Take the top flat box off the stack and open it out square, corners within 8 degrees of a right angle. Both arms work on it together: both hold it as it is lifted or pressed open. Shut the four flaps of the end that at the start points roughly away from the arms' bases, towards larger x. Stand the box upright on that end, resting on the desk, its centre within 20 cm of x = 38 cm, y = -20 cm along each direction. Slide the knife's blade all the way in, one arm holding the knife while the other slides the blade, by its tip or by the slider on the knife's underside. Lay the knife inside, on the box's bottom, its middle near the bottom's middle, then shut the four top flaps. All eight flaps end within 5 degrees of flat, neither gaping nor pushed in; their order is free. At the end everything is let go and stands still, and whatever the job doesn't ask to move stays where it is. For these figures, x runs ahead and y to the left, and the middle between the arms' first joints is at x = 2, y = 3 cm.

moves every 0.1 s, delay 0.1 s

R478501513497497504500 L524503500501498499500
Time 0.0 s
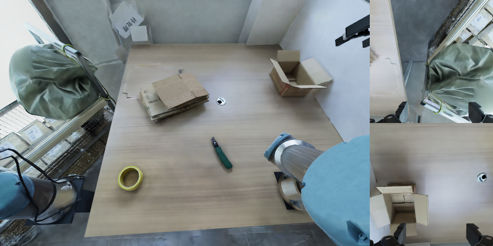C558 R631565366495589546400496497087 L358561356498587549400500494088

R457501526494494508500 L547506499503496497500
R437502538490490513492 L561509499504494496500
R424503545487487516492 L568510498505493495500
R412507550483483521486 L571510498505492494500
R404509553480480525486 L573510498506492494500
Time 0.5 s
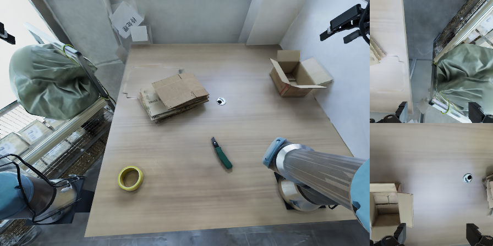C558 R619565373484591539401486490085 L371563356498586551401504490088

R401513553477477529482 L582512498507490493494
R401516551474475532486 L591514498508489492494
R406520546473474533482 L599516498509488491492
R411523542473473534485 L605517498510487490490
R419526536472473535482 L611519498511486489493
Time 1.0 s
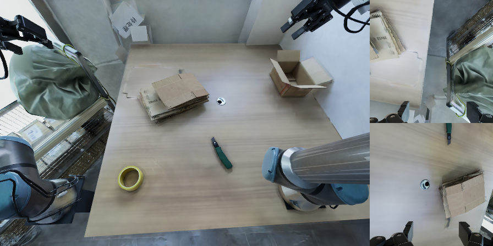C558 R590569389451586509415454475067 L396567355499582557403512480083

R426529531472473535486 L616522498511484488495
R434533525472473535482 L618524498512483487493
R441536520472473535485 L619526498512482486495
R449539514473473535482 L619528498513481485493
R456541510473473535485 L618530499514481485493
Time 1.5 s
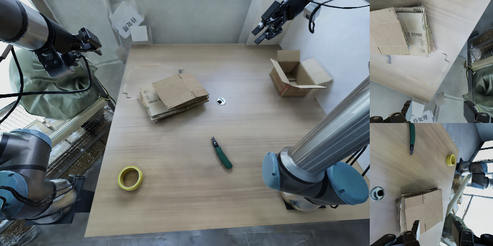C558 R567580398426557465449418474048 L434574355498575566411528465075

R464540505474475534483 L618532499515480484492
R471540501475476532487 L617533500515479484492
R479536498477479529486 L616537501516478483491
R485532496480481526490 L615540502517477482492
R491524496484485521491 L613545503518475481490
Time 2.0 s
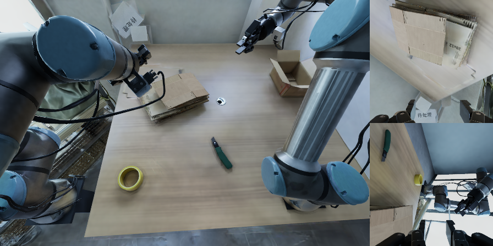C558 R558590399425522437482402488032 L465583356494566575424546454067

R494518497487488517494 L611549504519474480491
R497510498491492511500 L606556506520471478488
R499505499494495507500 L601562507521470477489
R500502500497497504500 L590569509523468475486
L580573510524466474488
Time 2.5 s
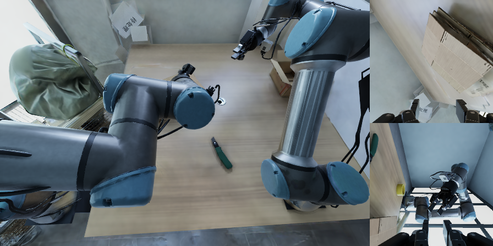C558 R556595398431501428499400499025 L497598357483552584451569447055

L563574511524466474487
L548574512524466474489
L531568512523468476489
L518562513521471478491
L508550510519474481491
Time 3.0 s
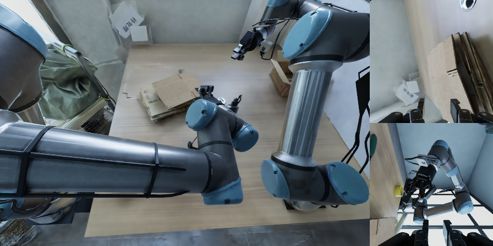C558 R556595398432500427500400500025 L516621360463538585494590457040

L502539508516477483493
L499526506512483488495
L498516504508489492500
L499509502504494496500
L499504501502497498500
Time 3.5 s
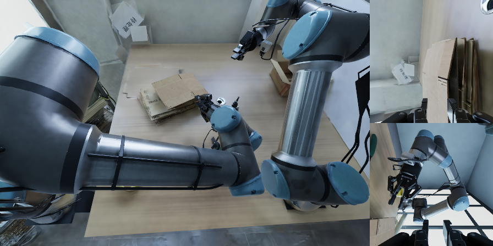C558 R556596398432500427500400500025 L517630362453532582513595470033

L500502501
hold
hold
hold
hold
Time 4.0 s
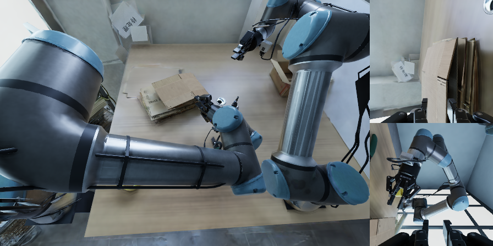C558 R556596398432500427500400500025 L517630363451532581515595472033

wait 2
L486515510
L472530520500501500500
L468531527
L469525530
L475513529
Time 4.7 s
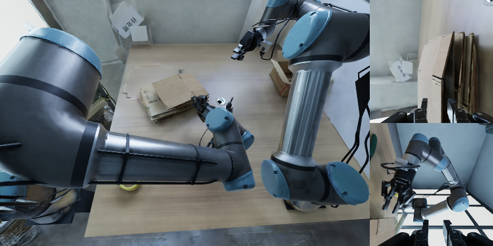C558 R556596398432500427500400500025 L512636366452532581515595471033

L481503527
L487492521
L491484516
L494479510
L497476506
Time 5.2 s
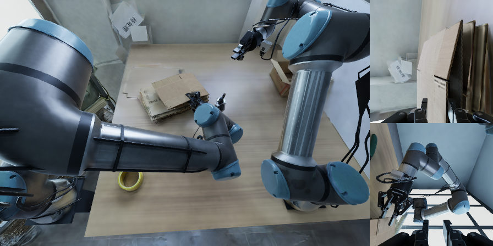C558 R556596398432500427500400500025 L507637374452532582515595471033

L495485507
L494496510
L493506513
L491515516
L489515518
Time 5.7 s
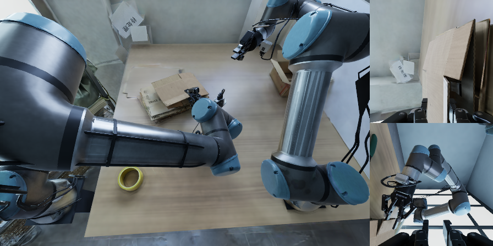C558 R556596398432500427500400500025 L505634376452532582515595471033

L488514519
L488509520
L487506521
L488503520
L488502519
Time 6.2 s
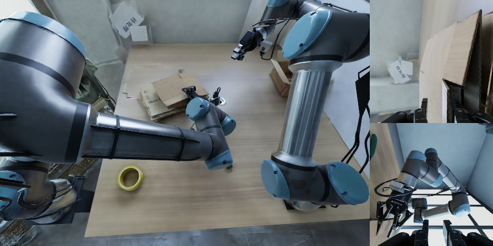C558 R556596398432500427500400500025 L502637382452532582515595471033

L491499514
L494497510
L496490506
L498484504
L497475505
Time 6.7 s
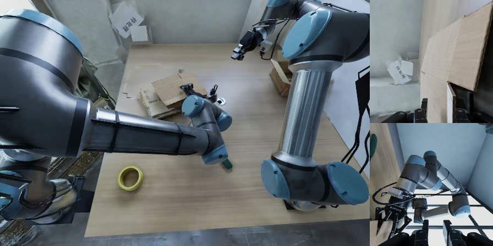C558 R556596398432500427500400500025 L500637386452532582515595471033

L497467506
L497468506501501499488
L497472506501501499488
L498478505501501499468
L498483504500500500468
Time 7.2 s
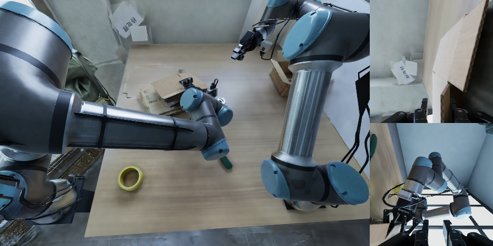C558 R556596398432500427500400500025 L499630388452532582515595472028

L498483502500500500477
L499481501500500500480
L501470498500500500492
L503460495
L504460494
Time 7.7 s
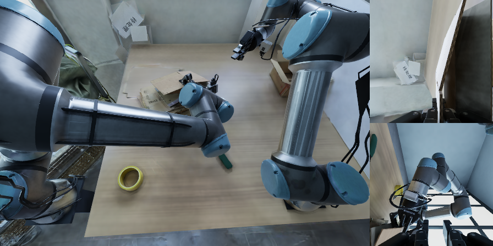C558 R556596398432500427500400500025 L498624388452532582514595472004

L504464494
L504474495
L503483496
L502490497
L501494498
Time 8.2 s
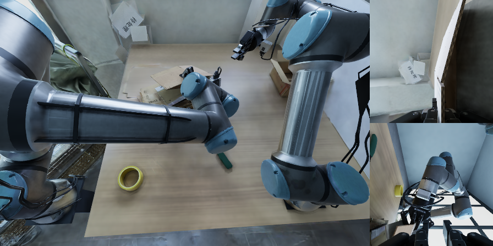C558 R556596398432500427500400500025 L499616387452532582514595472004

L501496499
L501497499
L501497499
L501498499
hold
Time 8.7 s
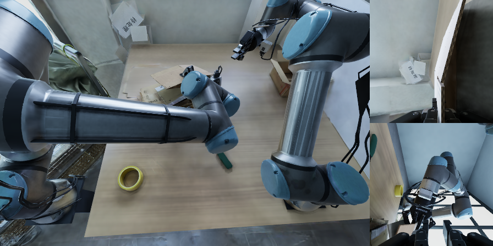C558 R556596398432500427500400500025 L499614387452532582514595472004

hold
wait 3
L501491494497505497497
L502481487495509495497
L503472479491516493497
L504466473489522491497
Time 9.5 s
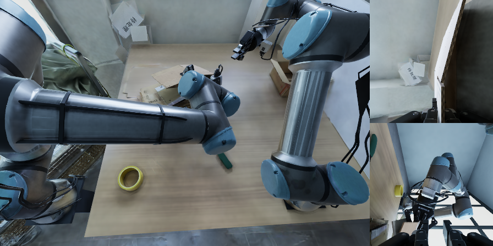C558 R556596398432500427500400500025 L500612385456534583516594470004

L505463467487528491497
L506462463486533491497
L506463459488538493497
L507465457491541495497
L507469455498542497497
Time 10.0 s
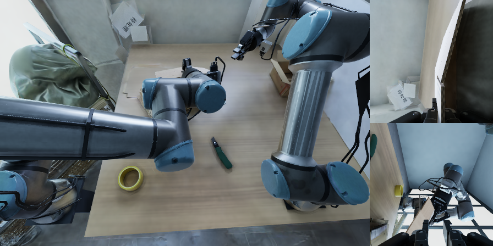C558 R556596398432500427500400500025 L502602376484549586513587453004

L507473455504542498497
L506478457511540498497
L505483459516538498497
L504487462521534496497
L503491464523531495497
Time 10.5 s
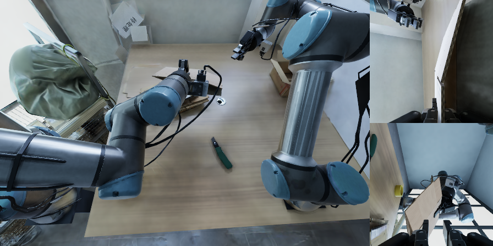C558 R556596398432500427500400500025 L505594363523545586495589455004

R498501498 L502494466525528493497
R496502495 L502497468526526492497
R484507483 L501498470525524490497
R473511470 L501500471525523489497
R460513457 L500501474523521489497
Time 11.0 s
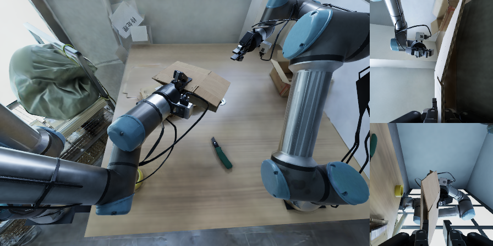C558 R555596397432500427500400500025 L507592353550522584492597478004

R451514447 L499501477521519490497
R455510451 L499501484517515491497
R462506458 L499501489514512493497
R474503471 L498501494509507495497
R484501482 L498502497506504497497
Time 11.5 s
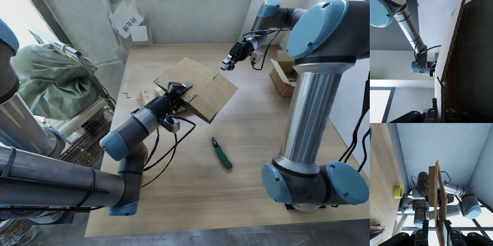C558 R543600384432500427500400500025 L507592347566500575501600499004

R491500490 L498502499503502499497
R496500495 L499502500
R498500498 L499502501
L499502501
L499502501
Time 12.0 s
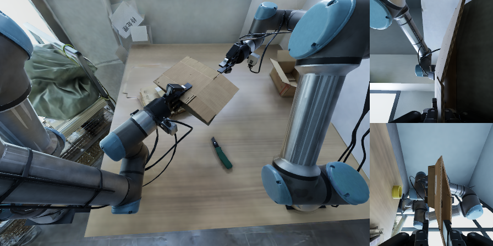C558 R540600380432500427500400500025 L507592346568496573503600503004

R502500501
R502500501
R502500501
R501500501
R501500501
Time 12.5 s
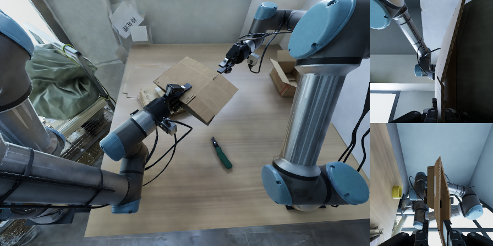C558 R540600380432500427500400500025 L507592346568497573502600503004

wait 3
R485499485500500499500
R471497470
R464497463501500498500
R463496462
R469497467501500498494
R474498472501500499494
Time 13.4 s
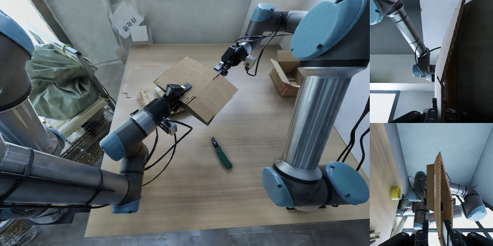C558 R533600373432501427499400500025 L507592347568497573502600503004

R481498479501500499489
R485497484501500499489
R491497490501500500480
R496496495500500500483
R498498498500500500483
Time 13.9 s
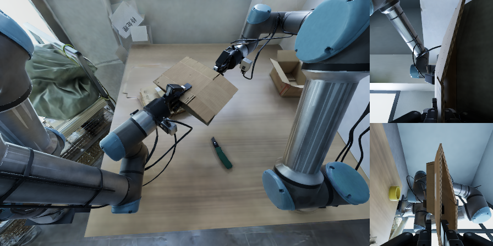C558 R527599367432502427498400499015 L507592347568497573502600503004

R499500500500500500486
R496509502500500500492
R494517505
R488529510
R484537515
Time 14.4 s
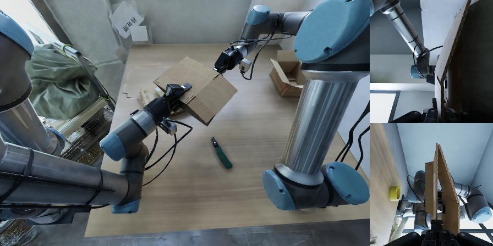C558 R527601368432502427498400499002 L507592346568497573502600503004

R478538520
R474538524
R470533527
R467528529
R466521530
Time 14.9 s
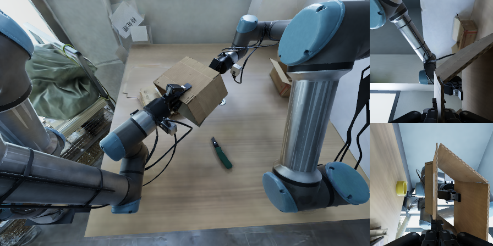C558 R520611374432502427498400500002 L507592346568497573502600503004

R466515530
R473509524
R479505518
R488502510
R495501504
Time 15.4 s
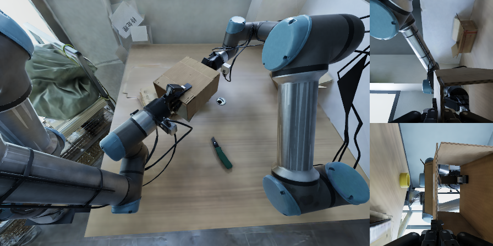C558 R512615381432502427498400500002 L507592346568497573502600503004

R499500502501500500514
R501500502501500500505
R508500508501500500514
R514500515501500500513
R520499521500500500508
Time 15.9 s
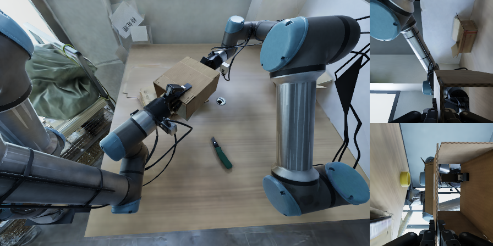C558 R512616383432502427498400499009 L507592346568497573502600503004

R523499525
R518499520
R513499514
R507500508
R504500504
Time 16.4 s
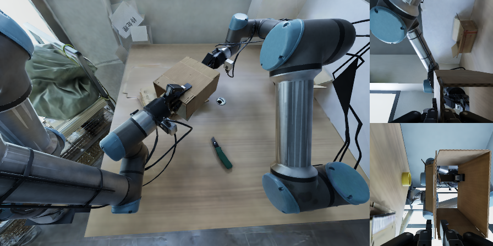C558 R517615389432502427498400499016 L507592346568497573502600503004

hold
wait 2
R498500498
R498500498
R472476512500500500491
R446452526500500500491
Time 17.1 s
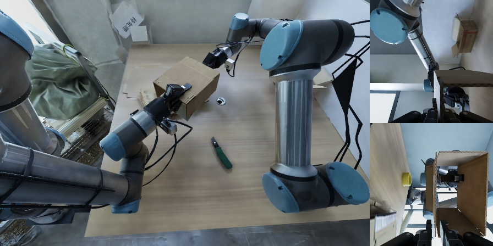C558 R518615390432502427498400499016 L507592346568497573502600503004

R439448522500500500484
R441454512500500500484
R463473486500500500489
R484491464500500500493
R507499452
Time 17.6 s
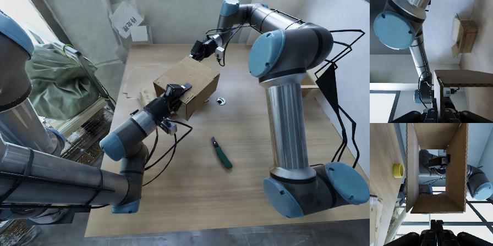C558 R503604394432502427498400499001 L507592346568497573502600503004

R523501446
R522501446
R517500449
R510500460
R505500471
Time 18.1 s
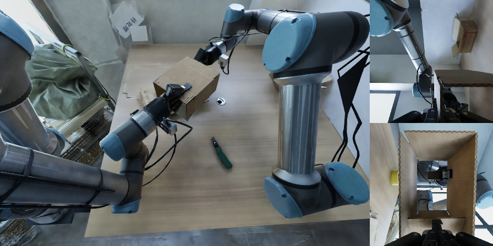C558 R507604377432502427498400499000 L507592346568497573502600503004

R510499484
R517499494
R545498494
R573498491
R590497484
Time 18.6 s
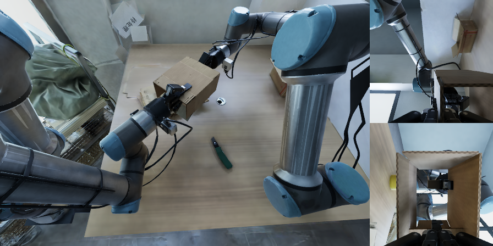C558 R512604373432502427498400499000 L507592346568497573502600503004

R599497479
R589497467
R576498458
R544499455
R516500456
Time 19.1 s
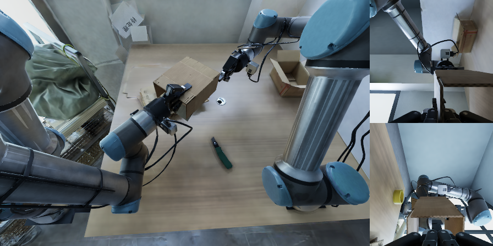C558 R538603366432502427498400499000 L507592346568497573502600503004

R483500475
R459500493
R447500509
R442500518
R446501515
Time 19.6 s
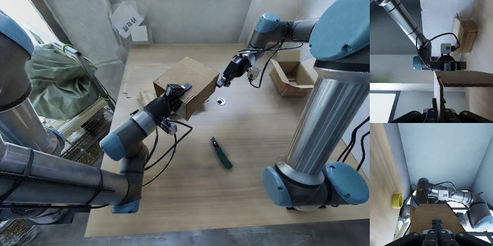C558 R534603359432502427498400499000 L507592346568497573502600503004

R451501508
R465501504
R477501502
R490500501
R498500500
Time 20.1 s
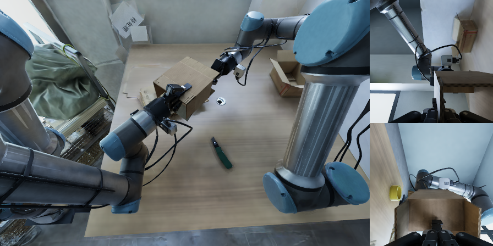C558 R521603362432502427498400499000 L507592346568497573502600503004

hold
R502500500
hold
hold
hold
hold
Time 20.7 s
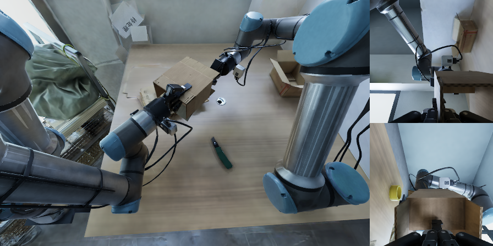C558 R521604362432502427498400499000 L507592346568497573502600503004

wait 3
R520519527
R541538555
R538554551
R528564538
R507550510
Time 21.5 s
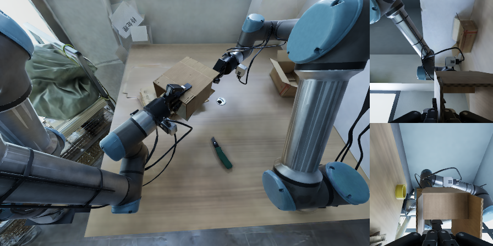C558 R527610371432502427498400499000 L507592346568497573502600503004

R488534488
R481500479
R479472477
R480456478
R481451479
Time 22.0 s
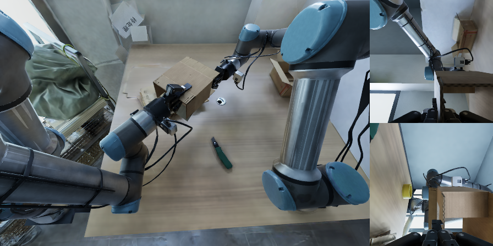C558 R526617370432502427498400499000 L507592346568497573502600503004

R483463482
R485476484
R495485494
R504489504
R518475520
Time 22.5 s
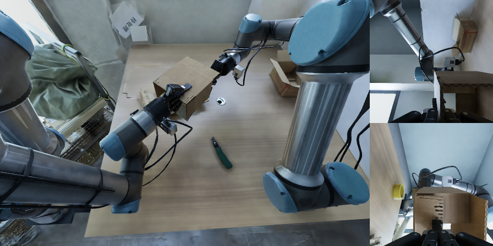C558 R521606365432502427498400499000 L507592346568497573502600503004

R530459534
R531444535
R528435531
R510442511
R493452493
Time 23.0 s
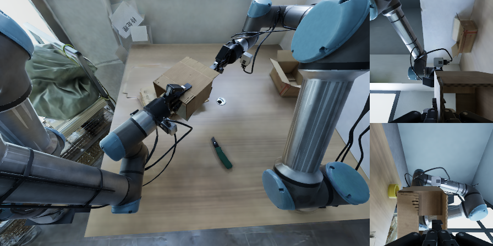C558 R528594373432502427498400499000 L507592346568497573502600503004

R482486480
R476517474
R478539475
R482553479
R486542484
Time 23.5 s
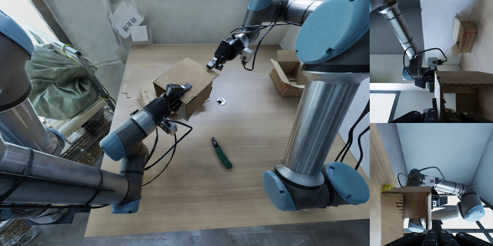C558 R524591369432502427498400499000 L507592346568497573502600503004

R488529487
R492517491
R494509494
R497505497
R498503498
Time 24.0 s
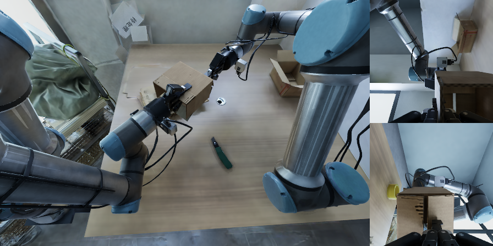C558 R521599365432502427498400499000 L507592346568497573502600503004

R499502499
hold
hold
hold
hold
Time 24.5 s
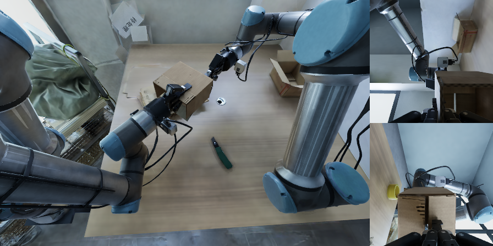C558 R521600365432502427498400499000 L507592346568497573502600503004

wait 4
R521500517506502492500 L501500500
R542501533512504485500
R563501540518506477500 L506499500499500501497
R577502541523508471500 L511499500499501502497
R586503532526510467500 L526498501496503508497
R592504523528511464500 L538497501494506513497
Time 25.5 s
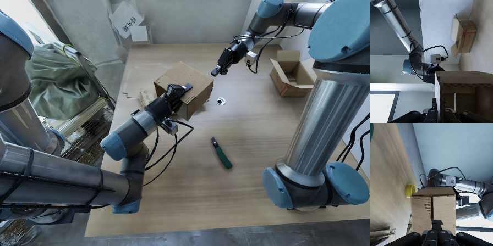C558 R534600373431522431482403487000 L508593346568498573501600502004

R596505512528511464500 L552499501490509520497
R598505503527511464500 L562501501488511526497
R598505494526511466500 L569506501485514532497
R598505488525511468500 L573510501483515537497
R596505482524510470500 L574516501481517540497
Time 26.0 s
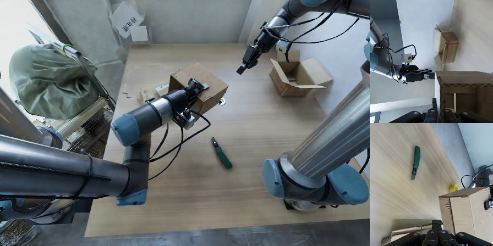C558 R562602376441563450447423465000 L524593347573520565479598494004

R594506478522509471500 L573520501480517542497
R588505475520508473500 L569526501479518543497
R582505473519508475500 L566529501479518544497
R573504474517507478500 L561535500479518544497
R566504475515506481500 L558540500479518545497
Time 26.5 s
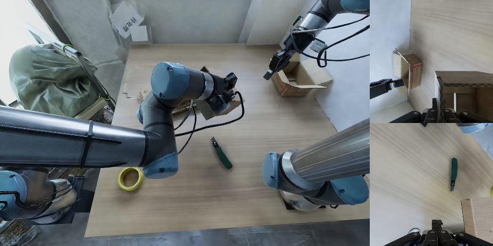C558 R589603369459587471425450457000 L547600347565562544438577484004

R555504478513505484500 L553544499479518544497
R548503480511504486500 L549547499479518544497
R534502485508503489500 L543552499479518544497
R524501489506503491500 L538556499479518544497
R513501494504502494500 L532561499481516539497
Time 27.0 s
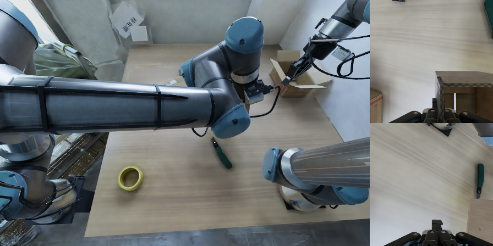C558 R605605363473595485416469456000 L564614347534592518408536487004

R506500497503501497500 L527565499484514534497
R502500499 L519563499488510524497
L512560499493507515497
L506548499496504508497
L503537500498502504497
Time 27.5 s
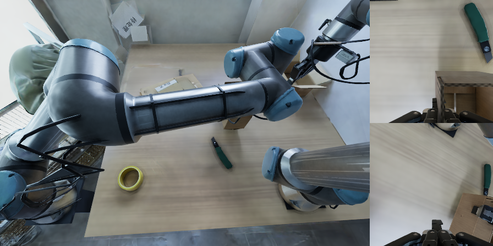C558 R607605362477596488414474456000 L572632347504600501400504496004

L501524500
L501514500
L500508500
L500505500
L500503500
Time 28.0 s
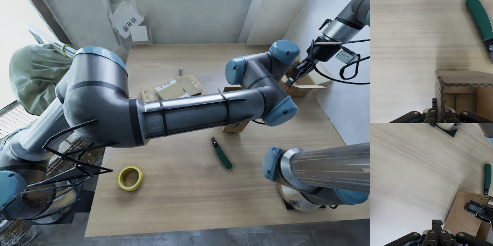C558 R607605362477597488414474456000 L573639347501600500400501498004

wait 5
L500500500
L500501500
L500502500
L500503500
L500503500
L500504500
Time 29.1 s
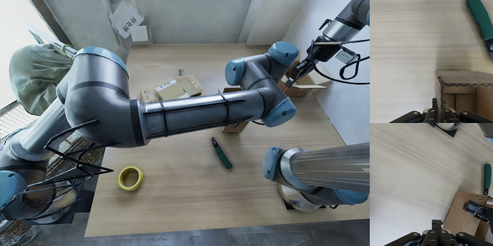C558 R607605362477596488414474456000 L573640347501600500400501498004

L500504500
L500504500
L500504500
L500504500
L500504500
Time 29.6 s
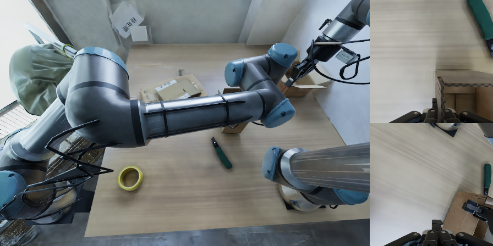C558 R607605362477597488414474456000 L573641347501600500400501498004

L500504500
L500504500
L500504500
L500504500
L500504500
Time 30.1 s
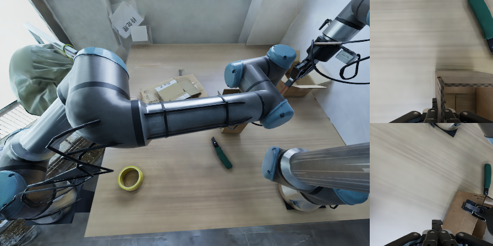C558 R607605362477597488414474456000 L573642347501600500400501498004

L500504500
L500504500
L500504500
L500504500
L500504500
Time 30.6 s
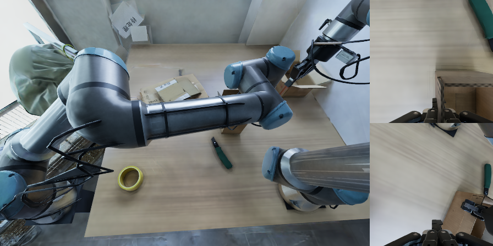C558 R607605362477597488414474456000 L573643347501600500400501498004

L500504500
L500504500
L500504500
L499504500
L500500500
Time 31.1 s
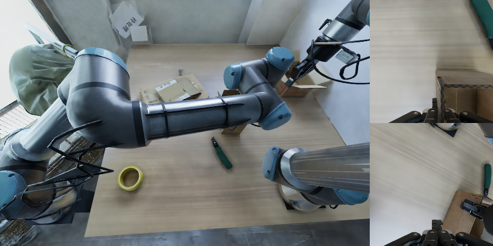C558 R607605362477597488414474456000 L573644347502600500400502498004

hold
L500499500
L500498500
hold
L500496500500500500514
L501495501500500500510
R500500499 L500484501500500500517
R499500498 L501474501500500500517
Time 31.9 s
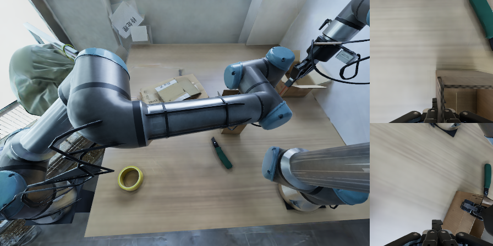C558 R607605362477597488414474456000 L573644347501600499400501498008

R493499492 L500457500500500500509
R487499486 L500443500500500499506
R475499474501500499514 L498438499498490497500
R464499463502500499500 L496438499497480496500
R453499452504500499507 L487441497493461493500
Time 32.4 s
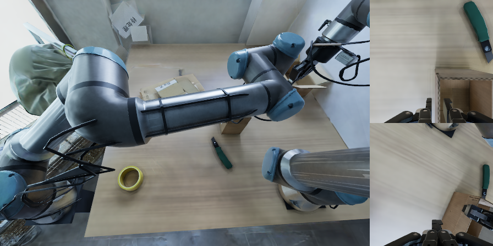C558 R605604359477597489414474456000 L573632347502600499400501496020

R445500443505500499507 L480444496491446490500
R437503434506501499505 L466446493488433488493
R431505428507501499500 L456448491487425487493
R427510425508501498507 L441450489485421486491
R426514423509501498511 L429453487485418485490
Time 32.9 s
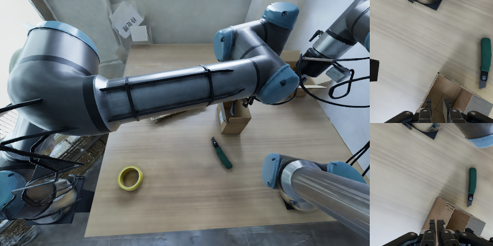C558 R588604342478597494414478455007 L566616346514599494418508443018

R427522423510500498515 L416457485485418485493
R428528424511500498512 L407460483485418485495
R432539427512500498518 L400465482485421485494
R435549430513501497515 L396469482486424486495
R443562439514501497521 L397474483487429487495
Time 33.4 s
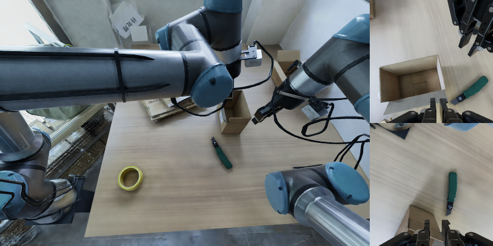C558 R566611320481598505413486453022 L542603341532595499490503401009

R451572447515501497518 L398477483488434487495
R465574461515501497521 L406481483489441489500
R477574473514501498516 L413484485490447490500
R488559484511501498515 L424488486492454491500
R495545491509500498510 L432490488493460492500
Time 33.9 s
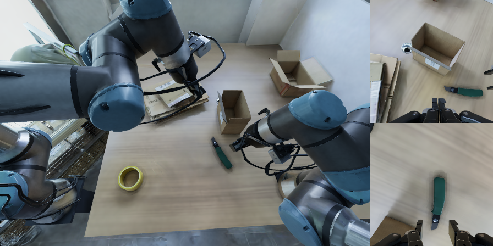C558 R552631306485597519412496452043 L513597337539591512553488416004

R499526496506500499506 L445492490494466493500
R500512498504500499500 L456493492495470494490
R500505499 L470495495496478496497
L482497497497486497497
L490498498499492498497
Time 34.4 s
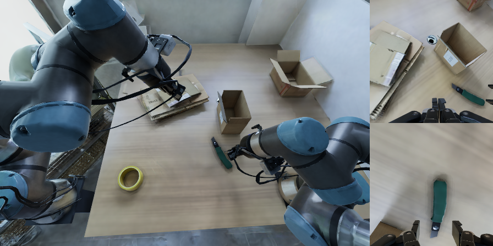C558 R551639305486596526412500452051 L497595334539590521578479441003

L495499499499496499500
L498499499
L499498499
hold
hold
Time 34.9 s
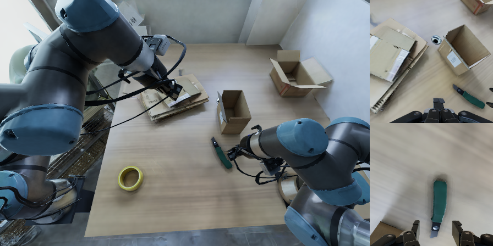C558 R551639305486596526412500453051 L495594334539589522581478445001

hold
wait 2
R501521491
R502542481
R502554476
R502559474
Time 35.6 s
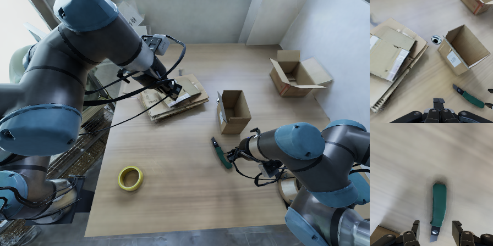C558 R551644303486596526412500452051 L495594333539589522581478445001

R502552479500499500495
R502543486500499500495
R501534492500499500493
R501527496
R501518499500500500495
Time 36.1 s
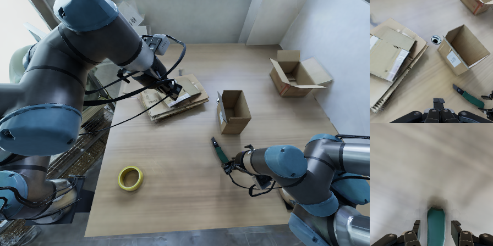C558 R551658297486596526412500452047 L495594334539589522580478445001

R500511500
R500506500500500500460
R500502500500500500460
R500499500500500500460
R500496500500500500460
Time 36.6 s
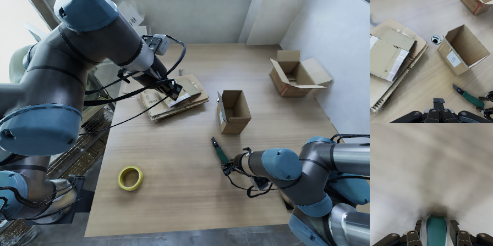C558 R552662297486596526412500452039 L495594334539589522580478445001

R500486500500500500465
R500476500500500500470
R499469501500500500470
R499466501500500500470
R500473501
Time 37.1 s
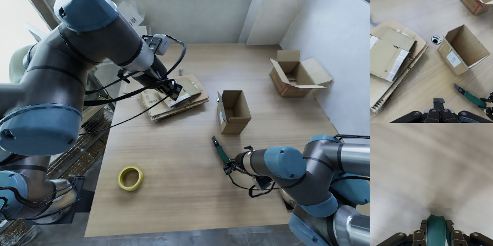C558 R552658297486596525412500452030 L495594334539589522580478445001

R500481500
R500489500
R500494500
R499496501
R499498501
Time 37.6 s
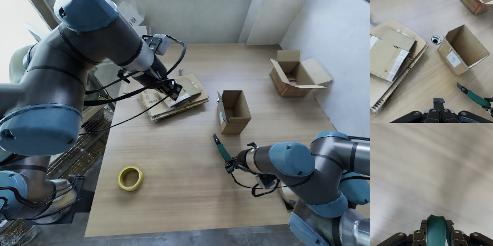C558 R552653297486596525412500452030 L495594334539589522581478445001

R499498501
hold
hold
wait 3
R500481501501492498490
R501462502501484496490
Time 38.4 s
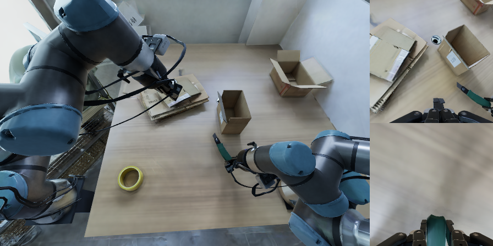C558 R552652297486596526413500452030 L495594334539589522581478445001

R501445504502474493490
R502435506502466491490
R503429510503457489490
R503425514504451487490
R504427521504446485490
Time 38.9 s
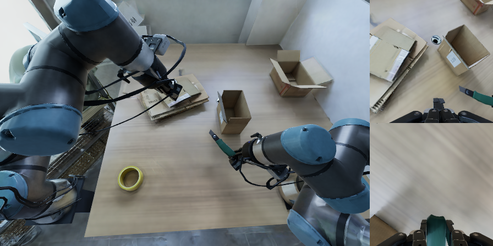C558 R552636299487596524429507430030 L495594334539589522581478445001

R505429526505443484490
R506434532505441484490 L502501500
R507439537505440484490 L504502499
R507445543504439483490 L513506497
R508451548504439483490 L523511495501500500500
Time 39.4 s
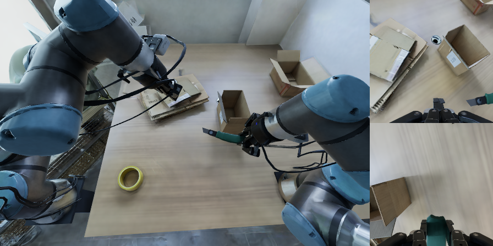C558 R553616307489597521483519403030 L495594334539589522581478445001

R509457554504439483490 L535515492
R509462559504439483490 L543519490502501499500
R510468565504438483490 L554523488503501499500
R510473570504438483490 L562527486503502499500
R511480575504439483490 L570531485504502499500
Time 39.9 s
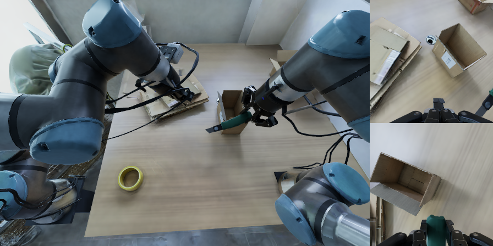C558 R555603324493598520547521414030 L505599331540589523580479444001

R512485579505439483490 L576534484504502499500
R512490579505442484490 L579535484505502499500
R512495577504444485490 L580536485505502499500
R511498571504450486490 L580537487506502499500
R510501565503455488490 L580538488506503499500
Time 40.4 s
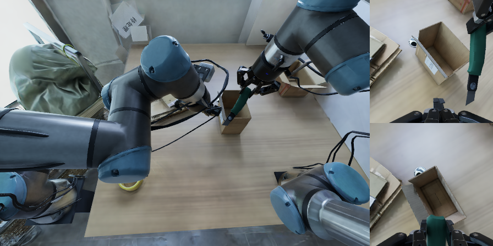C558 R558598347497598522591512459030 L527609327541588526579480442001

R508503556503460489490 L579538493507503498500
R507503548503465490490 L577538498508504498500
R505503531502475493490 L563532505510505497500
R503501516501483495490 L550527510512505497500
R501501506501491497490 L533518509510504498500
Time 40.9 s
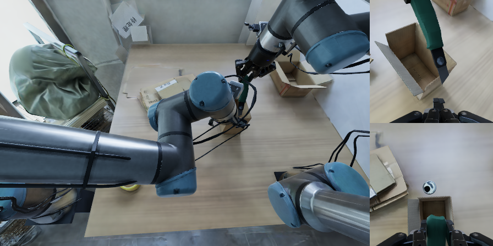C558 R561599362499597524600502498030 L549620326543585531577484438001

R500500501500495499490 L520512507507503498500
L511506504504502499500
L506503502
L503502500
L502501500
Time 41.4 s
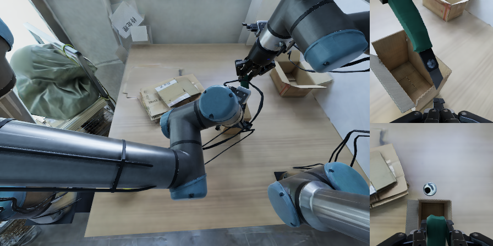C558 R561599363499597524600500505030 L555623328546581536574487434001

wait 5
L500499500
L501499501
L501498502
L502498502
L502498503
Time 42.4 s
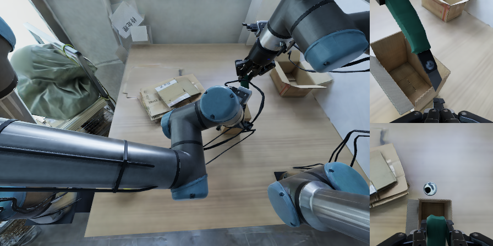C558 R561599363499597524600500505030 L556623328546581536574487434001

L502499503500499499500
L502499504
L501499504
L501498504
L501498504
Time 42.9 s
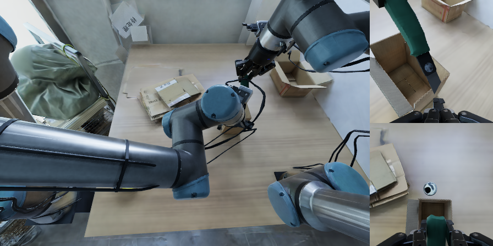C558 R561599363499597524600500505030 L557623328547581536574486434001

L501498505
L501498505
L501498505
L501498505
L501498504
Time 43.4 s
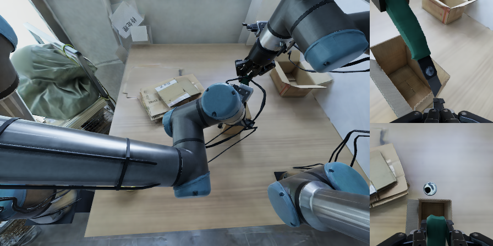C558 R561599363499597524600500505030 L557622329547581536574486435001

L500499504
L500499504
L500499504
L500499504
L500499505
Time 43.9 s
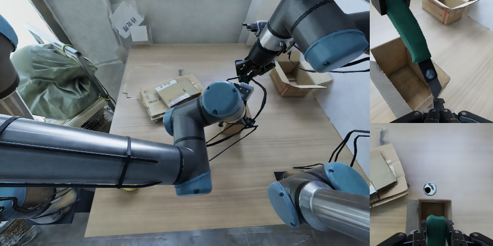C558 R561599363499597524600500505030 L558621330547581536574486435001

L500498505
L500498505
L500498505
L500498505
L500498505
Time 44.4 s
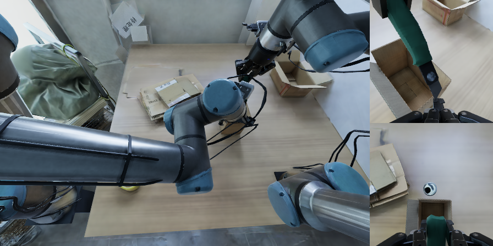C558 R561599363499597524600500505030 L558621331547581536574486435001

L499498505
L499498505
L499498505
L500498505
L500498505
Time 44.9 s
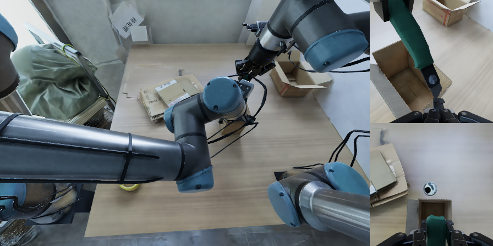C558 R561599363499597524600500505030 L558620332547581536574486435001

L500498505
L500498505
L500498505
L500498505
L500498505
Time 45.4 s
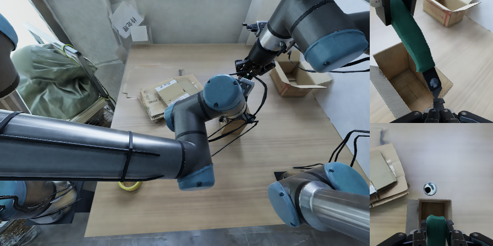C558 R561599363499597524600500505030 L558619333547581536574486435001

L500498505
L500498505
L500498505
L500498505
L499499504
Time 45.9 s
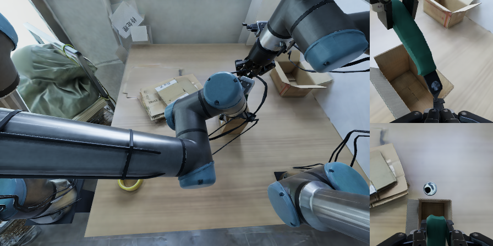C558 R561599363499597524600500505030 L558619334547581536574486435001

L499499504
L499499505
L500498505
L500498505
L500498505
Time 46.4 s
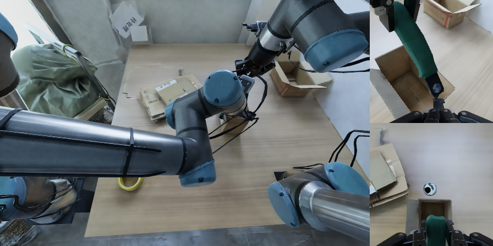C558 R561599363499597524600500505030 L558618335547581536574486435001

L500499504
L500499504
L500498504
L500499504
L500498504
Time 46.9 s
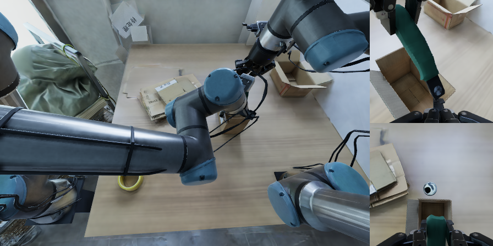C558 R561599363499597524600500505030 L558618336547581536574486435001

L500498504
L500499504
L500499504
L500498505
L499498505
L500500500
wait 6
L489506477501492502500
L478513454502484504500
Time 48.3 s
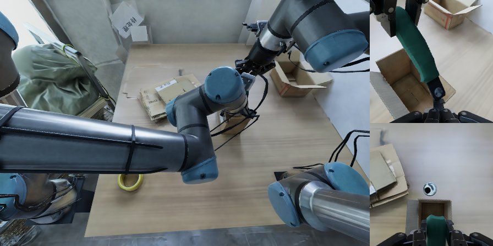C558 R561599363499597524600500505030 L559618336546581536575486435001

R500505500 L463515442503477506500
R499509500 L452515438503472508500
R496532500 L443513445504471508500
R493553499 L438511452504471508500
R492568499500501500490 L441508462504474507500
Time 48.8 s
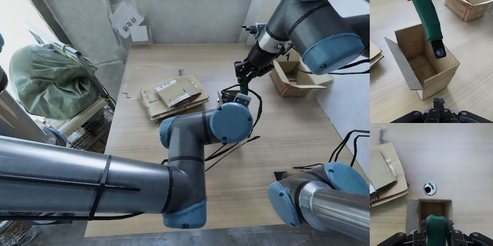C558 R560602363498597524600500505030 L548622321532583547588493453001

R491575499 L445506470504477506500
R493572499 L459503480503482504500
R495568499 L471502488502486503500
R498561499 L484500494501491502500
R500555499 L493500498501495501500
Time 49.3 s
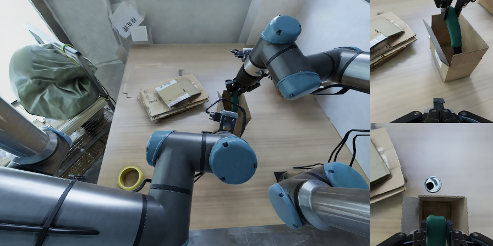C558 R558623363499597523600500504030 L534624312515582555597499474001

R503549499 L497499499
R506545500
R508541500
R509538500
R508532500
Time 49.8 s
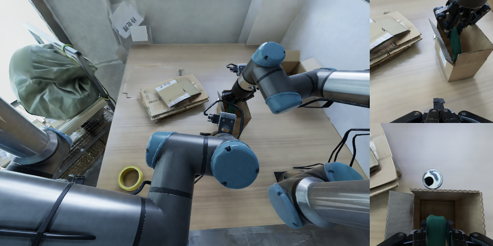C558 R559637363499597524600500504030 L533624312513582556597500477001

R506526500
R505521500
R504518500
R503513500
R502508501
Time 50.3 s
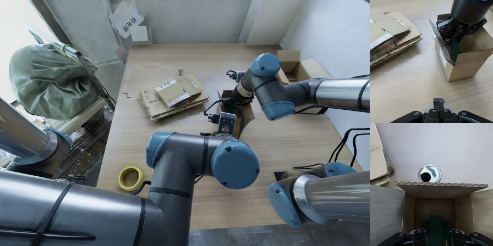C558 R561645363499597524600500504030 L533624312513582556597500477001

R501504501501500500514
R500501501501500500506
R500499500501500500506
R500498500500500500506
R500492500500500500505
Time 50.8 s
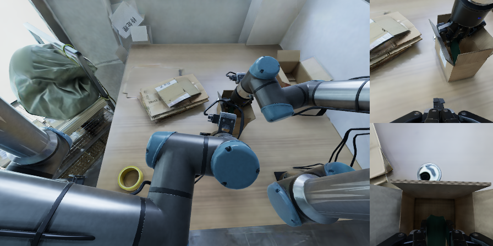C558 R561647363499597524600500504035 L533624312513582556597500477001

R500486500500500500495
R500470501
R500457501
R500438501500500500491
R500423501500500500492
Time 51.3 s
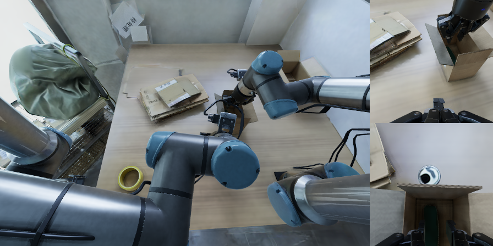C558 R561641363499597524600500504035 L533624312513582556597500477001

R500425500500500500485
R501431500500500500485
R501451499501500500489
R501468500501500500493
R501482500
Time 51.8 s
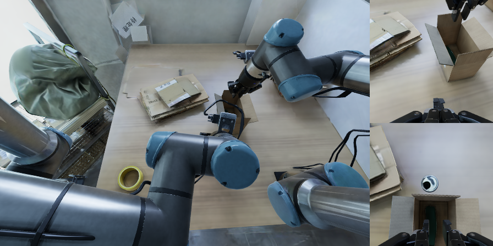C558 R561620363499597524600500504019 L533624312513582556597500477001

R500491500
R500495501
R500497501
hold
hold
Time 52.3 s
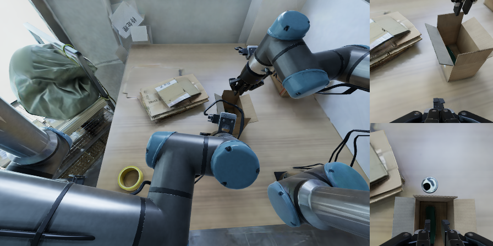C558 R561618363499597524600500504019 L533624312513582556597500477001

hold
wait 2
R501497510492503500500 L507502504
R501493521484505501500 L513504507
R501494540472509502492 L531509517
R501497556462511504492 L546513525
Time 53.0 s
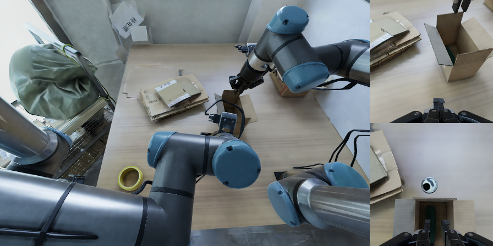C558 R561617365499598519600501502019 L534624313513582556597500477001

R501510562456513504487 L558517531
R501523563452514505487 L565519535
R500540548452515505487 L566520536
R498554532453515505490 L566519536
R498552511459513504490 L556516534
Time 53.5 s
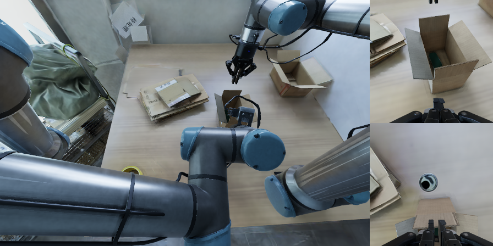C558 R561621382495597476599503489008 L550629321513582556597500477001

R498546494464511504493 L547512533
R499525478475508503495 L527504534
R500506467484505502500 L510497535
R501500463491503501500 L501499536
R501502460495501500500 L497502537
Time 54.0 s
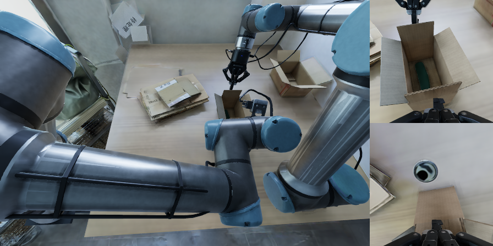C558 R560632380487584447598501478000 L562631331513582556597500477001

R501506463 L497509536
R501512465 L498514534
R501513468 L499514531
R501512471 L500512529
R500510479 L500510521
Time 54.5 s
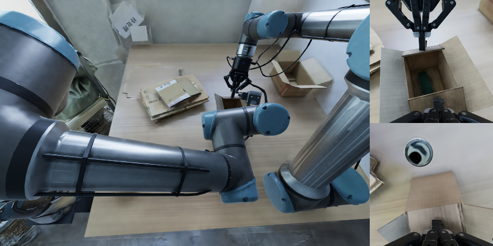C558 R561633369487582444597500477000 L561634341513582556597500477001

R500508485 L500508515
R500505491 L500505509
R500503495 L500503505
R500502497 L500502503
L500501502
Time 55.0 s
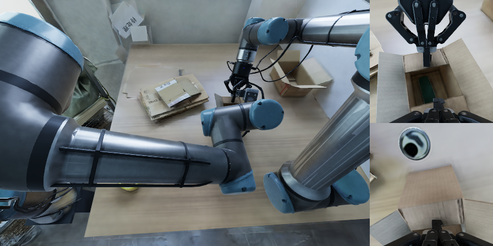C558 R561635365487582444597500477000 L561636346513582556597500477001

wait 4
L501501499
R500501501 L501502499
R500502501 L500503499
R500503501 L500503499
R500504500 L500503499
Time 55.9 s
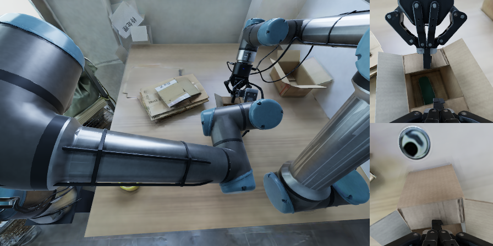C558 R561636365487582444597500477000 L561636346513582556597500477001

R500505500 L500504499
R500505500 L499505499
R500505500 L499505499
R500505500 L499504500
R500505500 L500504500
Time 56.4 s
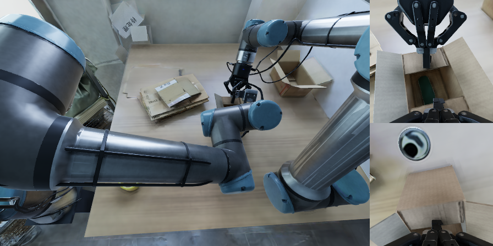C558 R561637365487582444597500477000 L561637346513582556597500477001

R500505499 L500504500
R500504499 L500504500
R500504499 L500504499
R500500500 L500500500
hold
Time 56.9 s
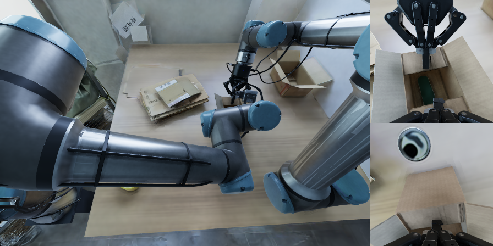C558 R561638365487582444597500477000 L562638346513582556597500477001

R500499500 L499499500
R500498500 L499498500
R501497500 L499497500
R501498500 L500497500
R500498501 L500496500
L500496500
L500496500
L500496500
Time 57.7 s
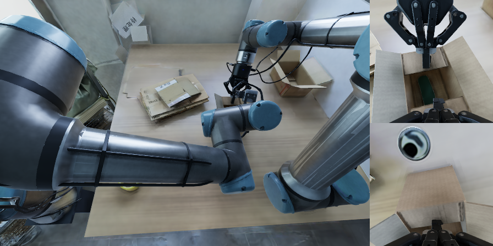C558 R561637365487582444597500477000 L562638346513582556597500477001

L500496500
L500497500
L500497500
L500498500
hold
hold
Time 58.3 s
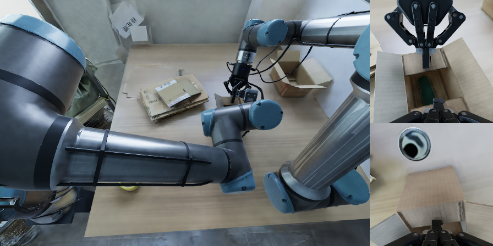C558 R561637365487582444597500477000 L562637346513582556597500477001

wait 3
R500501500
R500502500
R500503500
R500504500
R501504499
R501504499
R500504499
R500500500
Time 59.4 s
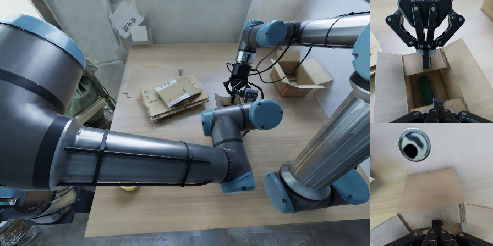C558 R561638365487582444597500477000 L562637346513582556597500477001

hold
R500499500
R500498500
R500497500
R500496500
R500497501
R500497501
R500498501
hold
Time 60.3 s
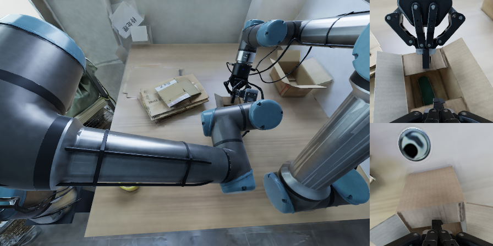C558 R561637365487582444597500477000 L562637346513582556597500477001

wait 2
R515481520499510502500 L487482480501509498500
R529463539498519503500 L474463460503517497500
R553461541496533506500 L451460455504531494500
R573466538494543507500 L431462457506541492500
R582487515493551509500 L420483479507549491500
R585505494493555509500 L414501500508554490500
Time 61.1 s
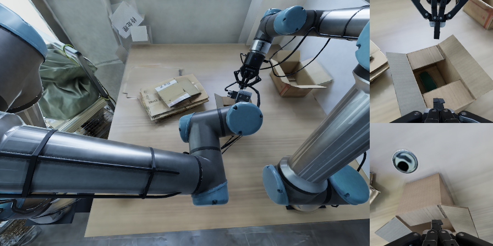C558 R572629374471579446590502456000 L552629337528580553590497457001

R567523471492558510500 L429519523509557490500
R548535456492559510500 L444530540510559489500
R517536453492559510500 L475530544510560489500
R492533455492559510500 L499529545510560489500
R475519469493553509500 L519516532509555489500
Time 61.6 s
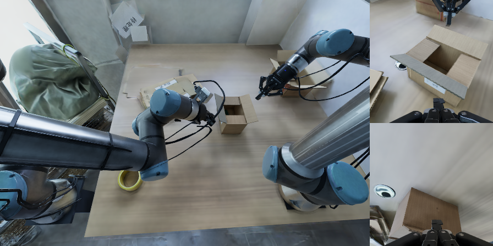C558 R590634367437571468549504413000 L534635344561572532551495414001

R465505482494548509500 L532502520509550490500
R467487493496534504500 L530484509506536495500
R472473499498522499500 L526471502504523500500
R472472501499513494500 L526470500502513505500
R469475500500506491500 L529472499500506508500
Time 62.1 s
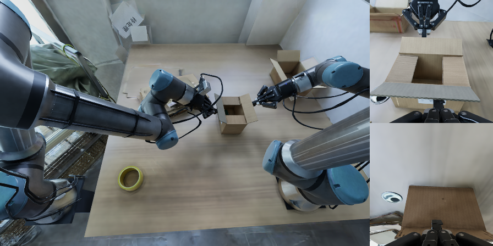C558 R582635361425566495507501400000 L541636350574567505507500400001

R464486499500503489500 L534480500500503510500
R461495499500501488500 L539489499500502511500
R461504498500501487500 L539499500500501512500
R462510498500501487500 L538507500500501513500
R466512498501500488500 L535510500500500512500
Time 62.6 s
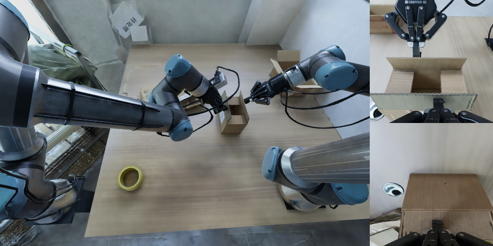C558 R572631361433574498503500400000 L551631350567574502503500400001

R470512498501500490500 L531510500500500511500
R478511499500500493500 L523509500500500507500
R486509499500500496500 L516507499500500505500
R492507499 L509505499
R496505499 L505503499
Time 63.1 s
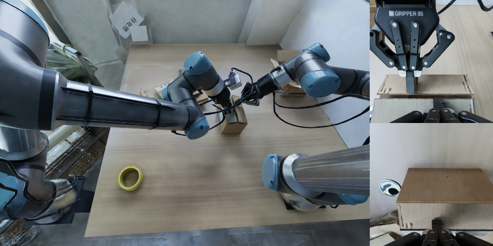C558 R564634361441580499503501400000 L559634350560580502503500400001

R498503499 L503501499
R498503499 L502500499
R499502499
R499502499
hold
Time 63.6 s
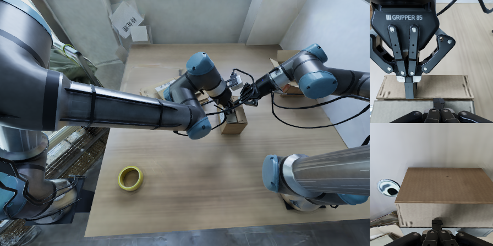C558 R563634361441581499503500400000 L559635350559581502503500400001

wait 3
L500501500
R500501500 L500502500
R500502500 L500503500
R500503500 L500503500
R500503500 L500504500
R500503500 L499504500
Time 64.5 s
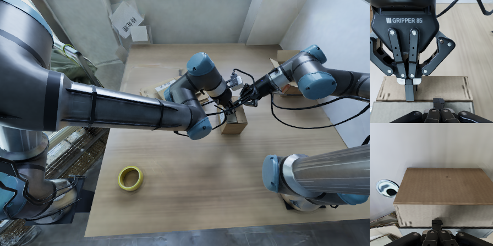C558 R563635361441581498503500400000 L560635350559581502503500400001

R500503500 L499505500
R500503500 L499505500
R500504500 L499505500
R500504500 L499505500
R500504501 L499504500
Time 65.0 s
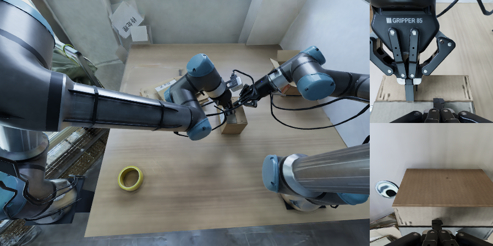C558 R563636361441581498503500400000 L560636350559581502503500400001

R500504501 L500504500
R500500500 L500500500
R500500500
R500499499
R500498499
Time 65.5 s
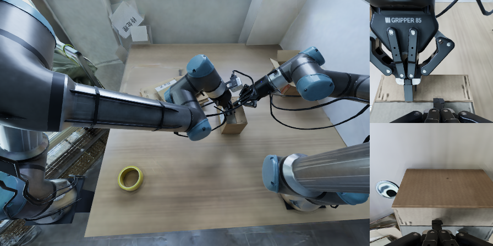C558 R563637361441581499503501400000 L560637350559581502503500400001

R500497499
R500496500
R500497500
R500497501
R500498501
hold
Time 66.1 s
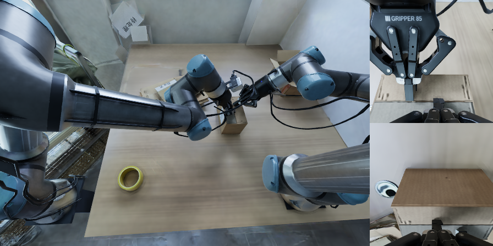C558 R563636361441581498503500400000 L560637350559581502503500400001

hold
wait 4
R505477499500500500524 L496477500500500500522
R509453498500500500524 L492454500500500500522
R516438499500500500540 L485438500500500500540
R522430499500500500540 L480429500500500500540
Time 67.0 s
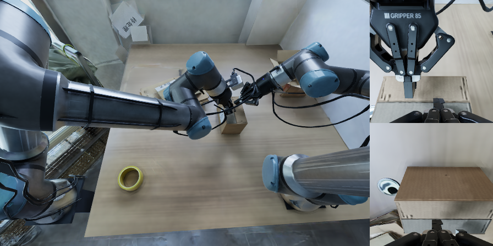C558 R563631361441581498503500400004 L559632349559581502503500400007

R527430499500500500540 L474429500500500500540
R530433499500500500540 L469431500500500500540
R532439500500500500540 L467437500500500500540
R532444500500500500539 L465444499500500500539
R527457500500500500540 L471457499500500500539
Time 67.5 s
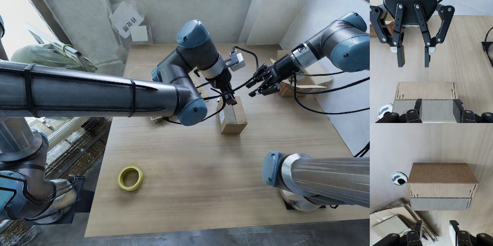C558 R571611361441581498503500400049 L552611349559581502503500400054

R521468500500500500532 L477468500500500500529
R514480500500500500520 L485481500500500500518
R508489500500500500512 L491489501500500500510
R505494500500500500506 L495495501
R503497500 L497498501
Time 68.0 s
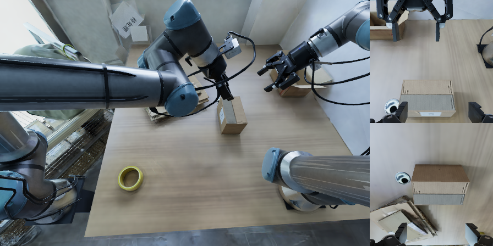C558 R577602361441581498503500400086 L546602349559580502503501400088

R502499500 L498500501
hold
hold
hold
hold
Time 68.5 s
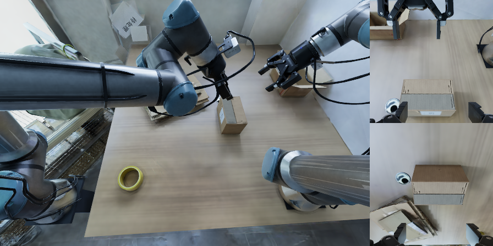C558 R578601361441581498503500400087 L545602349559581502503501400088

hold
hold
hold
hold
hold
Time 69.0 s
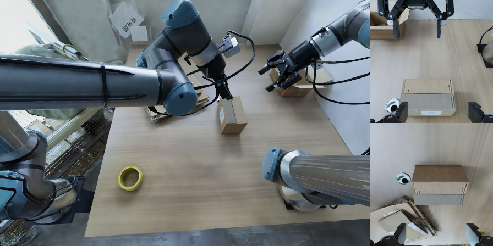C558 R578601361441581498503500400087 L545602349559581502503501400088

hold
hold
hold
hold
hold
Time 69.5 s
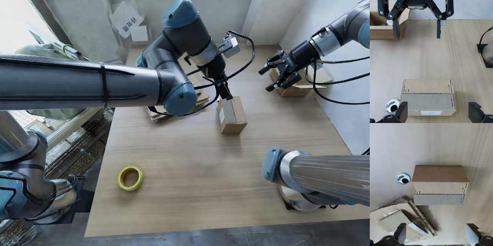C558 R578601361441581498503500400087 L545602349559581502503501400088

done
